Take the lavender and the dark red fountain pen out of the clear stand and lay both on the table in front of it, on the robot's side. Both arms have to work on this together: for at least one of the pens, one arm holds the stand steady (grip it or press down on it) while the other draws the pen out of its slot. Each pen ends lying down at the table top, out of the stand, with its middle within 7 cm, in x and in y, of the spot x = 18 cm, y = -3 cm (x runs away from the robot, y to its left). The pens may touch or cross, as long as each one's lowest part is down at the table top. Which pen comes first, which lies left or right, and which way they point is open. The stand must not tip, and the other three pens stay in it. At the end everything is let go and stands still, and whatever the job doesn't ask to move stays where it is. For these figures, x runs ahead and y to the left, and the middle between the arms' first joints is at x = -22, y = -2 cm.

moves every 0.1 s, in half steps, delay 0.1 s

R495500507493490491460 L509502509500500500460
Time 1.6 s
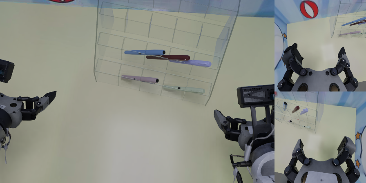C572 R562687299495561579600497508121e564679177 L444679312519558579597502475121e423675190

R491498511486478482460 L518504516500500500460
R489492522485474478460 L529504525500500500460
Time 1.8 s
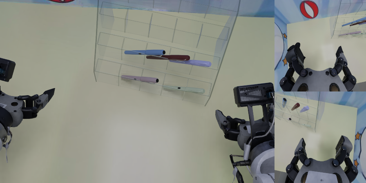C572 R561688299493564576599494514099e566679180 L444680313519559579597502476098e423675191

R489490526487474477460 L534506530502500500460
R483490528485474478460 L543506537502500498460
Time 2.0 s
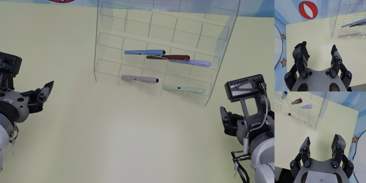C572 R560687301492569571596487524069e570678186 L447680316518558579597502476069e425676194

R482490532485474478472e548476577 L545510541500500498469
R476486537487474479488e548470583 L550508544502500500485
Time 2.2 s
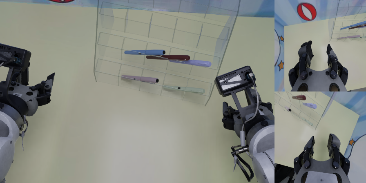C572 R558687304490574566592482534042e574677193 L451681320518558579597502476040e427676197

R483488538485474476500 L552508544502500500495
R479488541485474476500 L554508544
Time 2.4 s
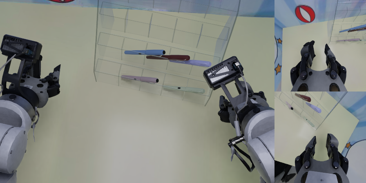C572 R555686307490579561587477544035e578674201 L456682324518557580597502477031e429676201

R475486543485476478500 L552508544
R479488541485474478500e582406591 L550508544
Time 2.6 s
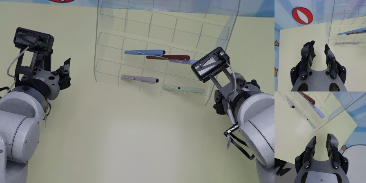C572 R552686311490583555580474554035e582669210 L461683329518557580597502477031e432675206

R495488539487474473500 L550508544
R496488537487476473500 L547506541502500498500
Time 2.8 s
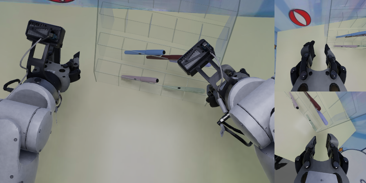C572 R549685314491587549572472563035e588660219 L466684333518557580597502477031e435675210

R488488534487478477500e521410574 L540506533
R499488524492486483500e516432548 L525504519
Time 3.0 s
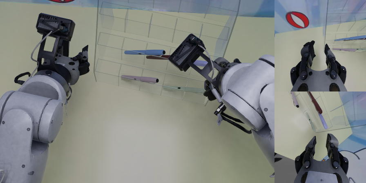C572 R547685317494590543564470571035e591652227 L470685337519556580597501477031e437674213

R503488522494486483500 L520502518
R494494519490484483500 L521504520
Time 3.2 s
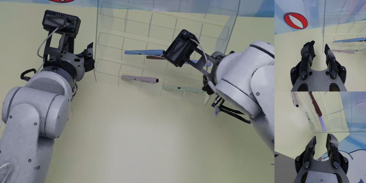C572 R547684319497592540558469575035e592646232 L472685339519556580597501477031e438673215

R488494518490486487500e493448539 L520504516
R494492517492486487500 L518502512
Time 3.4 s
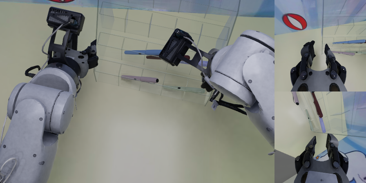C572 R545684321499593536552469580035e591641236 L474686341519556580597501477031e439672217

R496494515492484487500 L516500512
R494496513492486487500e488456530 L513500510
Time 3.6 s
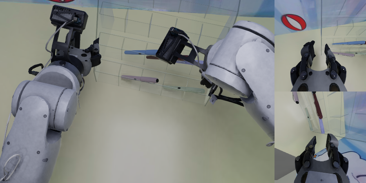C572 R545683322502594533546469584035e590637239 L476686342519556580597501477031e440672218

R495496511493490489500e491456525 L509502509
R497492512492486487500 L506502503
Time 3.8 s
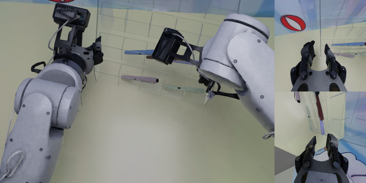C572 R544683323504595530540471587035e589633242 L477686343519556580597501477031e441672219

R496494513490482483500
R491496511490484487500
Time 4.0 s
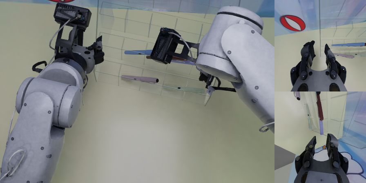C572 R544683324507596527534472590035e587630244 L477686344519556580597501477031e441671219

R497494508497492492500
R500496504e499484506 Le490500503
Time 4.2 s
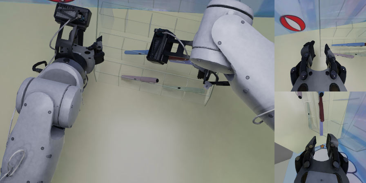C572 R543682325510596525528473592035e585627246 L477686344519556580597501477031e441671219

Re502488502 Le490500503
R504498501
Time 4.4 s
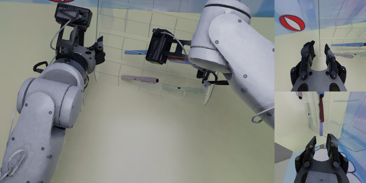C572 R542682325510596525527473592035e584626247 L477686344519556580597500477031e440671219

hold
hold
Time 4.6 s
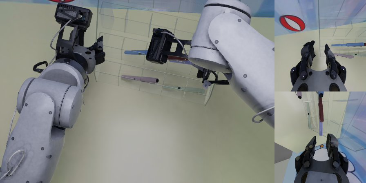C572 R543682325510596525527473592035e584625247 L477686344519556580597501477031e440671220

hold
R503522506 L502512518
R503542510 L506524534500498500500
R503550508498502502500 L506526535
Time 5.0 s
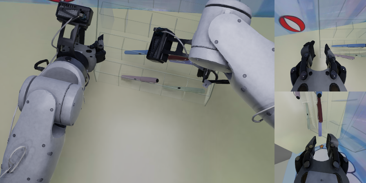C572 R543684326510596526528472592035e584626247 L478688346519556581597501477031e440671221

R501546506e495490505 L506522532
R500534504e497480506 L503516524
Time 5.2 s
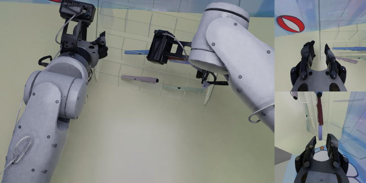C572 R543689327509596525529473592035e583627247 L478690349518556581597501477031e441670224

R507518507 L504510518
R502506504500500498465 L503504510500500500470
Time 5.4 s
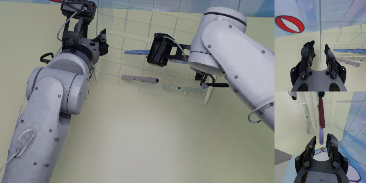C572 R543692327509596525529473592035e583625248 L479692352518556581597501478031e441669226

R500502500500498500465 L502500504500500500470
R498502500500498500479 L502500500500500500483
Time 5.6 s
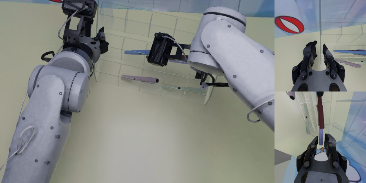C572 R543693328509596525529473592016e583625248 L479692352518556581597501477010e442668226

R500502500500500500489
R500500500500500500489
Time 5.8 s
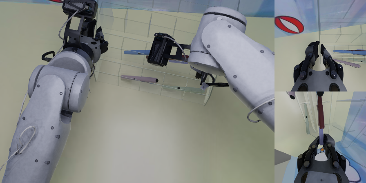C572 R543693328509596525528473592012e583625248 L479692352518556581597501477003e442668226

R500500500500500500489
R507492495
R515484490
R524470485e531468490
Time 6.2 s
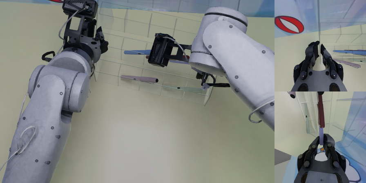C572 R544692327509596525528473592012e584624247 L479692352518556581597501477003e442668226

R530462482e539458487
R536458483
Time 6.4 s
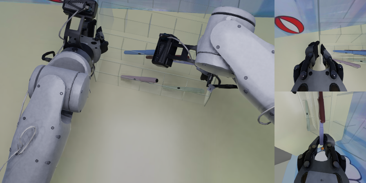C572 R546689325508597525529474592012e587622246 L479692352518556581597501477003e442668226

R532462484 Le488500503
R525470487 Le488500503
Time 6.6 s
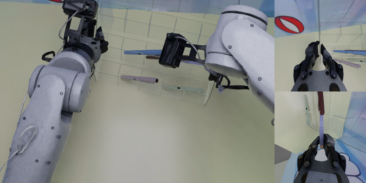C572 R550685323509596525529474592012e591619245 L479692352518556581597501478003e442668226

R517476490e519464492
R509486495e510462497
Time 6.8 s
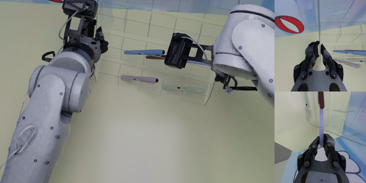C572 R552683322508596525529474592012e593616243 L479692352518556581597501478003e441668227

R514484498
R509486495
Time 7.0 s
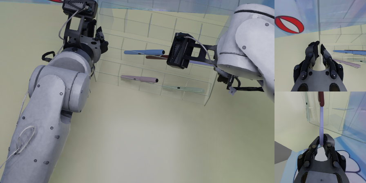C572 R553681321509596525529473592012e595613243 L479692352518556581597501478003e441668227

R509488495
R507488495e506470497
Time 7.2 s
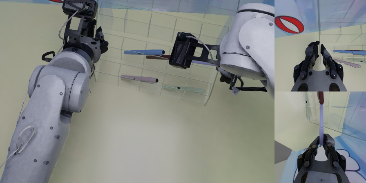C572 R554680321509596525529473592012e595612242 L479692352518556581597501478003e440668227

R507488495e506466497
R512484497
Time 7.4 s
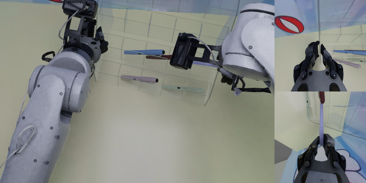C572 R554679320508597525529474592012e596610242 L479692352518556581597501478003e440668227

R508490497
R504496498
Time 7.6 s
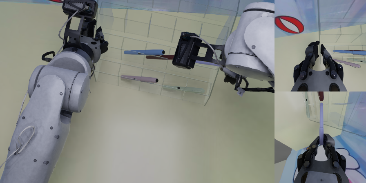C572 R555678320509596525529473592012e597608242 L479692352518556581597501478003e440668227

Re500488500
Re498488500
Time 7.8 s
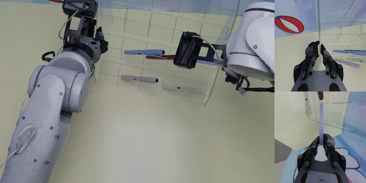C572 R556678320509596525529473592012e597607241 L479692352518556581597501478003e440668227

hold
hold
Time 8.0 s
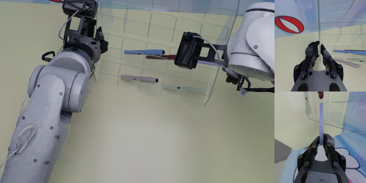C572 R556678320509596525529473592012e597606241 L479692352518556581597501478003e440668227

hold
hold
hold
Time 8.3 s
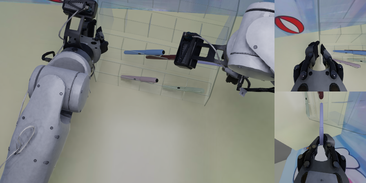C572 R556678320509596525529473592012e597606241 L479692352518556581597501478003e440668227

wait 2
R487506477
R475510457
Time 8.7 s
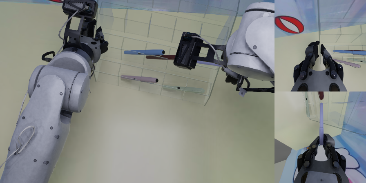C572 R555678319509596525529473592012e597606241 L479692352518556581597501478003e440668227

R469516443500500502490
R466520440502504504490
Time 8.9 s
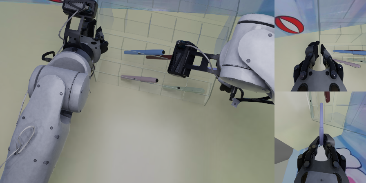C572 R552679314508596526529473592012e598606240 L479692352518556581597501477003e440668227

R468522439502504504490e516494486
R467526442505506507490e520494483
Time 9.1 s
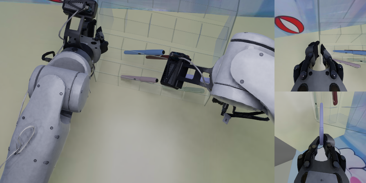C572 R548681308507596527532472591012e600607239 L479692352518556581597501477003e440668227

R469522443509508511490
R466524440510510513490
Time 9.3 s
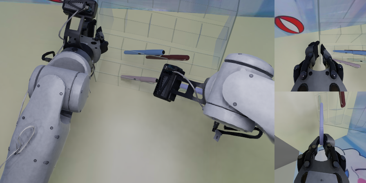C572 R544683303505595530535470589012e602606237 L479692352518556581597501477003e440668227

R481518462505506507490
R479524464503504508490
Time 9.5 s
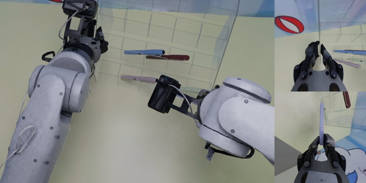C572 R541685298502594533540469586012e604608235 L479692352518556581597501477003e440668227

R471530457508510513490
R462538440508510513490
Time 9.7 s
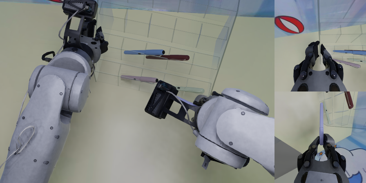C572 R538686295500593536543468584012e605609234 L479692352518556581597501477003e440668227

R479524462505506507490
R478532468503504508490
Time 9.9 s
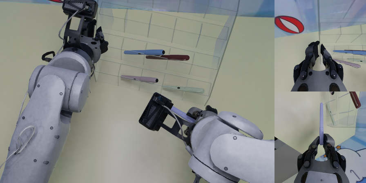C572 R535689290497592539547467582012e606612233 L479692352518556581597501477003e440668227

R472542467507510511490
R464554452508510513490
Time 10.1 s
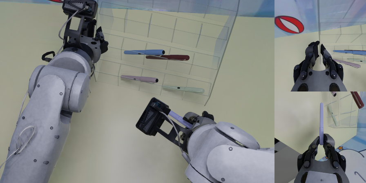C572 R533692288495591542551466579012e606614233 L479692352518556581597501477003e440668227

R463562464508510513490
R465570476506510513490
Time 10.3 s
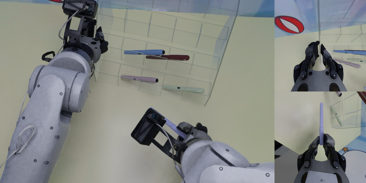C572 R529697285492588546556466575012e605618233 L479692352518556581597501477003e440668227

R468572484508510513490
R472572489508510513490
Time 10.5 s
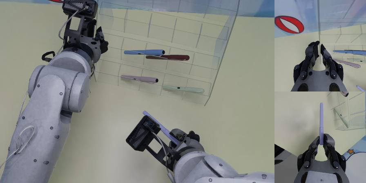C572 R525703283489586550561466572012e603623234 L479692352518556581597501477003e440668227

R475574491506512513490
R481570494507512511490e484570484
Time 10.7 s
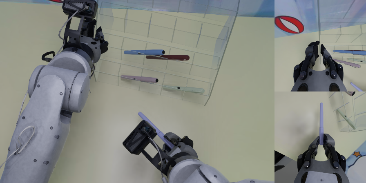C572 R522710283487584553566467568012e602628233 L479692352518556581597501477003e440668227

R489546493503506506490e492552483
R493540491501506508490
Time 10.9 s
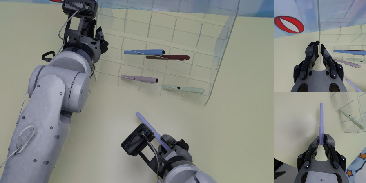C572 R520716283486582556569468565012e600634232 L479692352518556581597501477003e440668227

R494534501507508509490
R500538496505510507490
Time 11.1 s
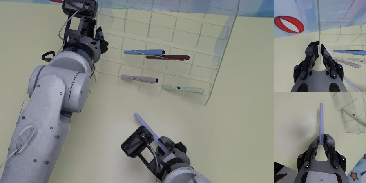C572 R519719283484580558572469562012e600638231 L479692352518556581597501477003e440668227

R498532496505508507490e497542472
R498524498503506506490e499538472
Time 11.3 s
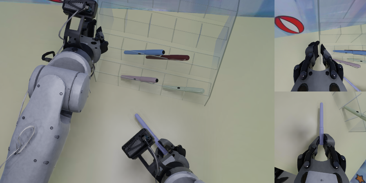C572 R519722283484578561574469559012e599641229 L479692352518556581597501477003e440668227

R501524494
R504520500
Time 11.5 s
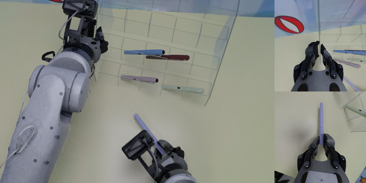C572 R518724282483577561576470558012e599644227 L479692352518556581597501477003e440668227

R502518502
R502516500
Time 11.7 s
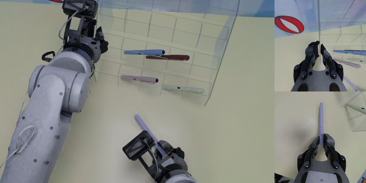C572 R519726282483577561576470558012e599645226 L479692352518556581597501477003e440668227

R502516500e498522482
R502514500e500522480
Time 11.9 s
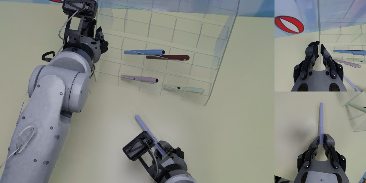C572 R518727283483577561576470558012e598646225 L479692352518556581597501477003e440668227

R506512497
R506506499
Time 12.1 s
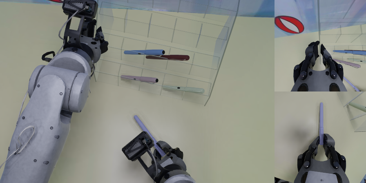C572 R518728282483577561576471558012e598648224 L479692352518556581597501477003e440668227

R504502501
R504502501
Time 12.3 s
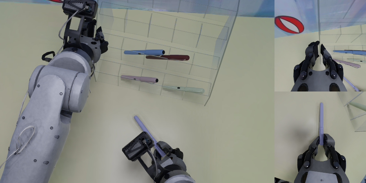C572 R518728282483577561576471558012e598649224 L479692352518556581597501477003e440668227

R504502500
R504502500
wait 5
R500500500500500500518
R500500500500500500518
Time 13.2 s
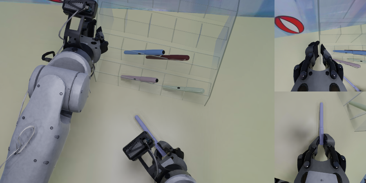C572 R519728282484577561576470558013e598648223 L479692352518556581597501477003e440668227

R501482496498496496519
R503464492497490492508
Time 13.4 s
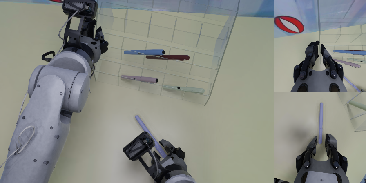C572 R519728282484578560576470558028e599648224 L479692352518556581597501477003e440668227

R503432510497484488500e519468508
R507416521492480485500e518458514
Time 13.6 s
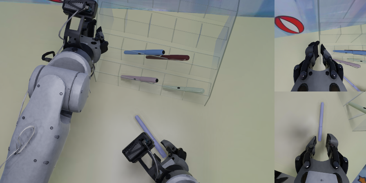C572 R520724281484580558572469563033e600645225 L479692352518556581597501477003e440668227

R508404551494480487500
R511404569494480487500
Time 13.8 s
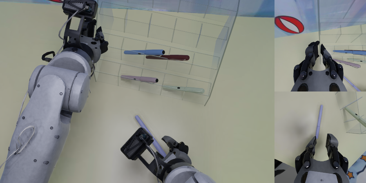C572 R520716283485584552564468570033e602641226 L479692352518556581597501477003e440668227

R514410585496482484500
R515418591496482484500
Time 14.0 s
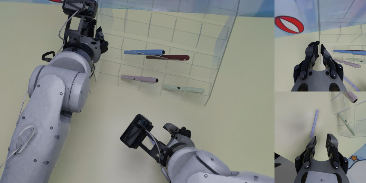C572 R522708289486587548557467576033e602636230 L479692352518556581597501477003e440668227

R512434585496484486500
R512446579497486488500
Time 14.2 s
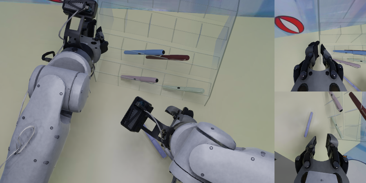C572 R524701297487589545549467580033e600631234 L479692352518556581597501477003e440668227

R511456569497488490500e477482527
R511460569497488490500e473484527
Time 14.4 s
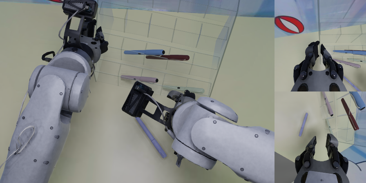C572 R525697304489590542543466584033e598628237 L479692352518556581597501477003e440668227

R510466567495486491500
R513466569497488488500
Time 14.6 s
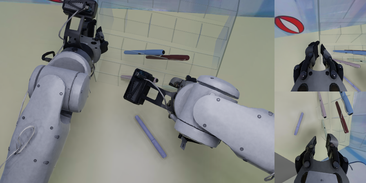C572 R526694310490592539537467587033e596627239 L479692352518556581597501477003e440668227

R510470563497490488500
R504476552495488493500
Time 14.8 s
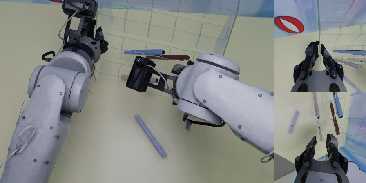C572 R528691317493593537532467589033e592624242 L479692352518556581597501477003e440668227

R505480542497490492500
R504484534499494494500
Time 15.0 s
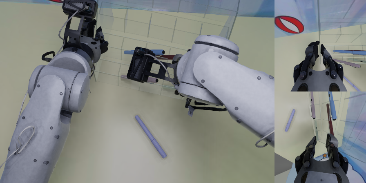C572 R529689321494594535527468591033e589623245 L479692352518556581597501477003e440668227

R498490520498496496500
R500492518498494496500
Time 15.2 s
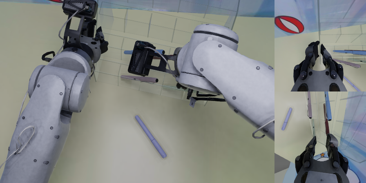C572 R530688324495594534524468592033e587621246 L479692352518556581597501477003e440668227

R500492518497492494500
R500492516497494494500
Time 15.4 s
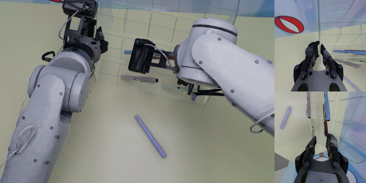C572 R530688326496595532521469593033e586621247 L479692352518556581597501477003e440668227

R500492514497494494500
R500492516500494496500e483478512
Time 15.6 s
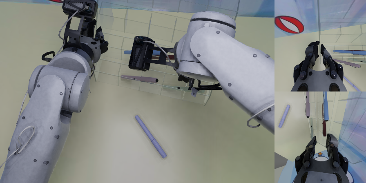C572 R530687327497595531519470594033e584620248 L479692352518556581597501477003e440668227

R500492516500494496500e483478510
R504492514499496494500
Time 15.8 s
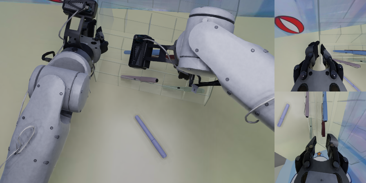C572 R531687328498595530516471594033e583618249 L479692352518556581597501477003e440668227

R499494506
R496496502
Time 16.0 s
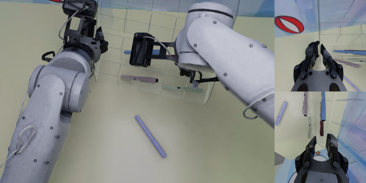C572 R531686329499595530515471594033e581617250 L479692352518556581597501477003e440668227

R496498500
hold
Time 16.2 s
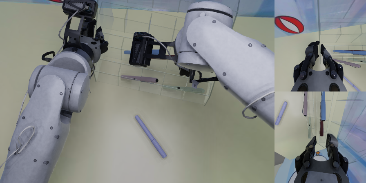C572 R531686329499595530515471594033e581617250 L479692352518556581597501477003e440668227

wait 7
R499518508
R498538514
R501546512
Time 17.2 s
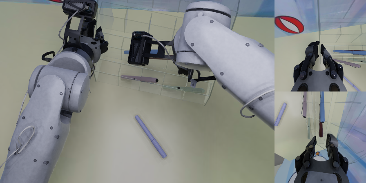C572 R530688331499595531515470594033e580618251 L479692352518556581597501477003e440668227

R501542510
R501530508
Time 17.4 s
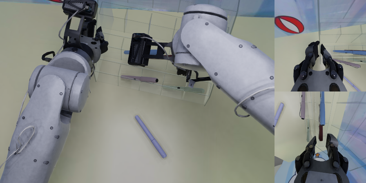C572 R530692332499595530515470594033e578619251 L479692352518556581597501477003e440668227

R501524506
R500514504498498500466
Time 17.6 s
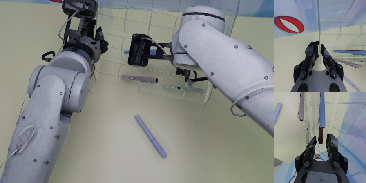C572 R530695333499595530515470594033e577620251 L479692352518556581597501477003e440668227

R502508500498500500466
R504504500500500500480
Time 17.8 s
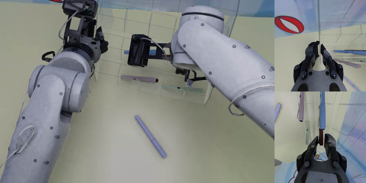C572 R530695333498595530514471595017e576621252 L479692352518556581597501477003e440668227

R504504500500500500485
R504504500500500500485
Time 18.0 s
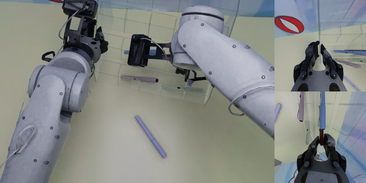C572 R530695333498595530514471595015e576621251 L479692352518556581597501477003e440668227

R504504500500502500485
R512494497
R521486491
R535470488
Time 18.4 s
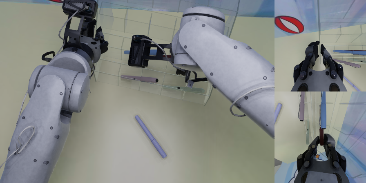C572 R530695332498595530514471595015e577620251 L479692352518556581597501477003e440668227

R543458487
R549448486
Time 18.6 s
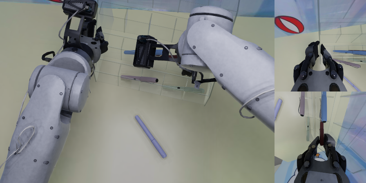C572 R534692331499596529514471595015e581619250 L479692352518556581597501477003e440668227

R550442484
R547444486
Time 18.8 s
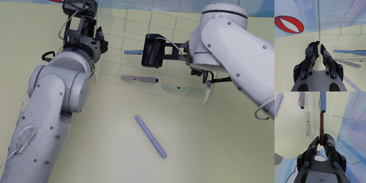C572 R538687329499596529514471595015e586617248 L479692352518556581597501477003e440668227

R539450489
R522472495
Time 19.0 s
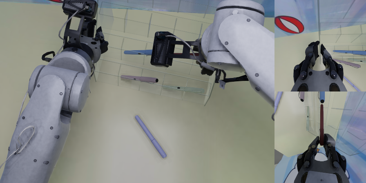C572 R542681327499596529514471595015e590614246 L479692352518556581597501477003e440668227

R508490501
hold
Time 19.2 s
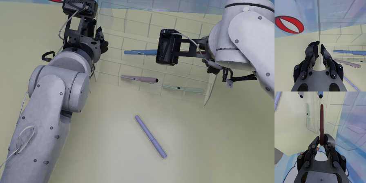C572 R544679327499595530515471594015e592613245 L479692352518556581597501477003e440668227

hold
R489506477
R476512455
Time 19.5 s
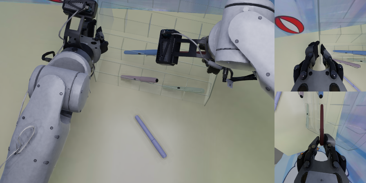C572 R544679326499595530515470594015e592613245 L479692352518556581597501477003e440668227

R467520442500500502490 L500500500500500500534
R466524438500504504490 L500500500500500500534
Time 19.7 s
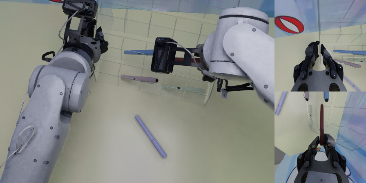C572 R541680322498595531515470594015e594614243 L479692352518556581597501477007e440668227

R466526440500504504490 L500500500500500500524
R466528440505508507490 L500502500500500500506
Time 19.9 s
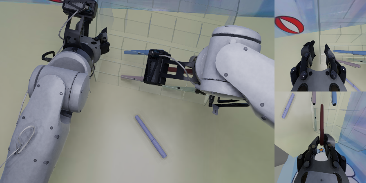C572 R537682316497595531518470594015e596615242 L479692352518556581597501477033e440668227

R466528440507512511490e522510481
R466532436505512511490e520510481
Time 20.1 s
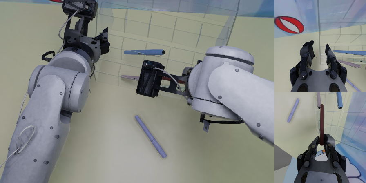C572 R533684310495594534523468592015e597617240 L479692353518556581597501477036e440668227

R481520462505506505490
R479524462505508507490 L497496492
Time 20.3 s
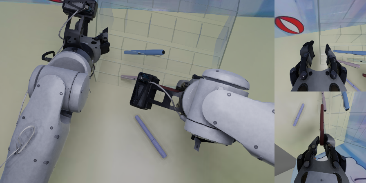C572 R530687305494593537528466590015e599618239 L479692353518556581597501477036e440668227

R472530453507514509490 L496492484
R464540438505512511490 L496488482
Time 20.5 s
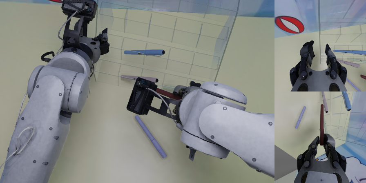C572 R528689302493591540533464587015e600619238 L479691352518556581597501478036e440669226

R477526461503506508490 L499494488
R479532462503506506490 L496490482
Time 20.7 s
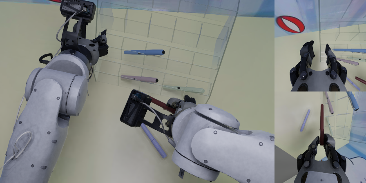C572 R524692296491590542538464585015e600622237 L478690350518556581597501478036e440669225

R473540461507514509490 L492484471
R465552442505512511490 L492480465
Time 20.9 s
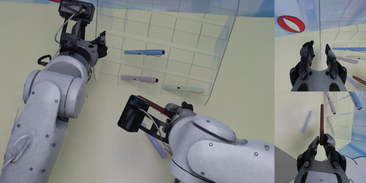C572 R523694294490588546542462582015e600624236 L478689348518556581597501478036e439670223

R475534461501506508490 L495488478
R477538464501506508490 L491490477
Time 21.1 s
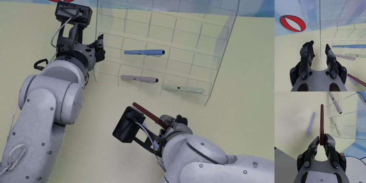C572 R520699289489587548547462580015e600628236 L477687345518556581597501478036e438671221

R474548469507514511490 L482486468
R468564452505512511490 L477484462
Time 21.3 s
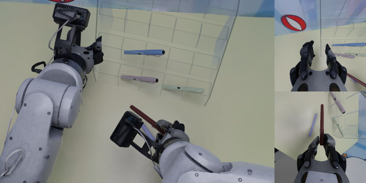C572 R518702287488585551552462576015e599630235 L476686343518556581597501478036e437672219

R478542466501506508490 L485492476
R478542468503508508490 L488496483
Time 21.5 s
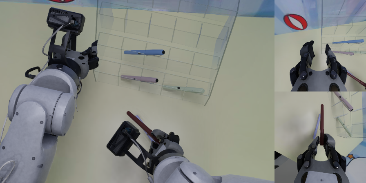C572 R515707283487584553556462574015e598635235 L474684340518556581597501478036e436673217

R474550471507514511490 L486496482
R473562457503512510490 L483496480
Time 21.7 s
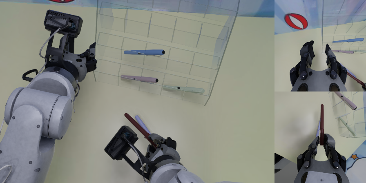C572 R513710282486581556561462570015e596638234 L472684338518556581597501477036e435673215

R484540472503506506490 L490498487
R488536481503506506490e492548469 L497500494
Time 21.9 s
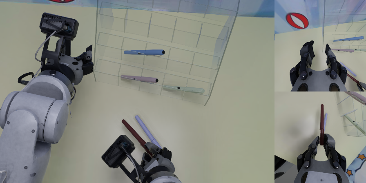C572 R511716278486580558565463567015e594643233 L471683336518556581597501478036e434674214

R493536491505512507490e493556459
R496542480501512510490
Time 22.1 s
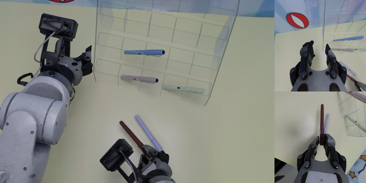C572 R509718278485578561567463564015e593647230 L471683336518556581597501478036e434674213

R494532487503510508490
R499524492502508504490
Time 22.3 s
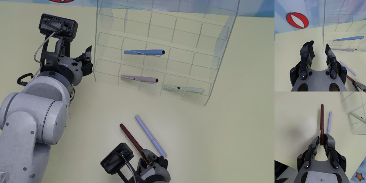C572 R509722276485577562571465561015e593651227 L471683336518556581597501478036e434674213

R497520494e496532468
R500518496e498532464
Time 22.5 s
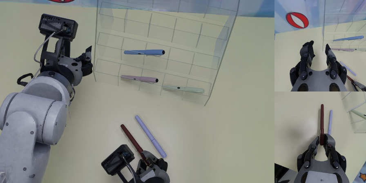C572 R508723276485576563572465559015e592653225 L471683336518556581597501477036e434674213

R503522494
R504520498
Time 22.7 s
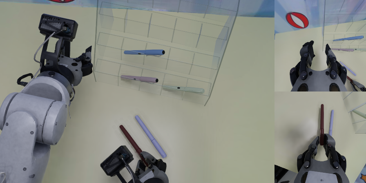C572 R508725275485576563573465559015e592656222 L471683336518556581597501477036e434674213

R502518500
R500514500e497520474
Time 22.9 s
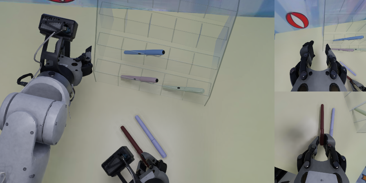C572 R508727275486576563573465559015e592657221 L471683336518556581597501477036e434674213

R500508498e499518476
R501506496
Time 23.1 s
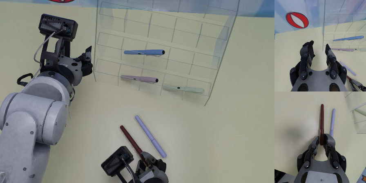C572 R508727276485576563573465559015e591659219 L471683336518556581597501477036e434674213

R504504498
R504504498
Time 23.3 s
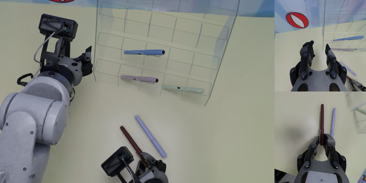C572 R508727275485576563573465559015e591659218 L471683336518556581597501477036e434674213

R502504498
R502504498
R502504500
R502504500
R502504500
R502504498
R502504498
R502502498
hold
R502502498500500500515
R502500498500500500515
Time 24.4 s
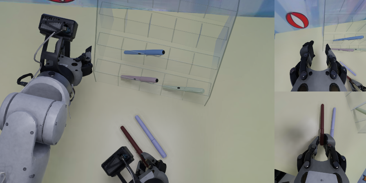C572 R508728275485576563573465559016e591659218 L471683336518556581597501477036e434674213

R503486496500500500512
R503472492e508504483
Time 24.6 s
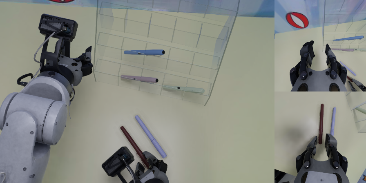C572 R508727275486576563573465559027e591659218 L471683336518556581597501477036e434674213

R503448490e512502482
R504438479
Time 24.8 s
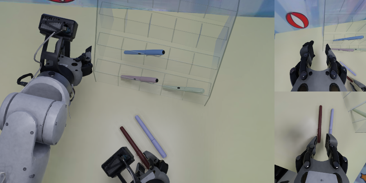C572 R509723274486576563573465559028e592659217 L471683336518556581597501477036e434674213

R502430482
R504428487
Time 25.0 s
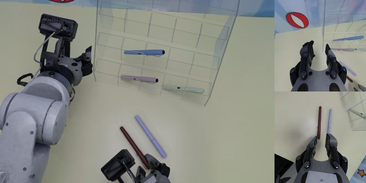C572 R509717272486577562573465559028e594658216 L471683336518556581597501477036e434674213

R503440490e509498491
R501450492e504504485
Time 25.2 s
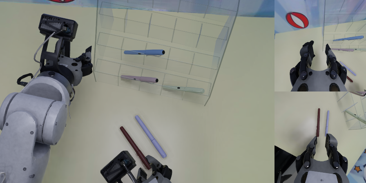C572 R510710270486576563573465559028e595657217 L471683336518556581597501477036e434674213

R501478490
R500492498
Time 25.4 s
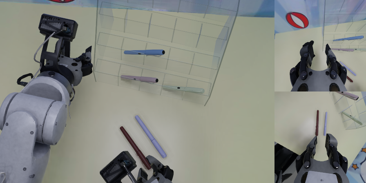C572 R510706270486576563573465559028e596657216 L471683336518556581597501477036e434674213

hold
hold
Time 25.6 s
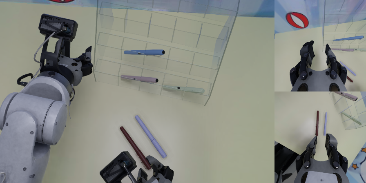C572 R510706269486576563573465559028e596657215 L471683336518556581597501477036e434674213

hold
hold
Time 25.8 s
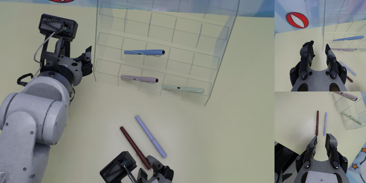C572 R510706269486576563573465559028e596657215 L471683336518556581597501477036e434674213

hold
hold
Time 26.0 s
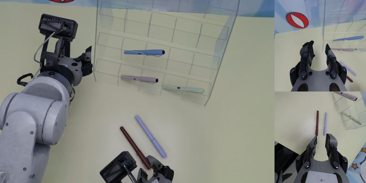C572 R510706269486576563573465559028e596657215 L471683336518556581597501477036e434674213

hold
hold
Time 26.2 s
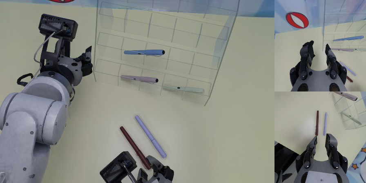C572 R510706269486576563573465559028e596657215 L471683336518556581597501477036e434674213

hold
hold
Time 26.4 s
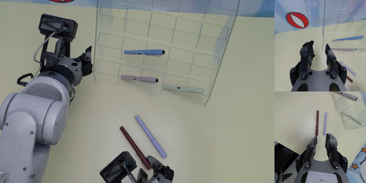C572 R510706269485576563573465559028e596657215 L471683336518556581597501477036e434674213

hold
hold
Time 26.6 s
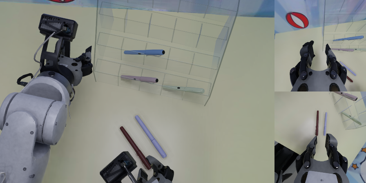C572 R510706269485576563573465559028e596657215 L471683336518556581597501477036e434674213

done
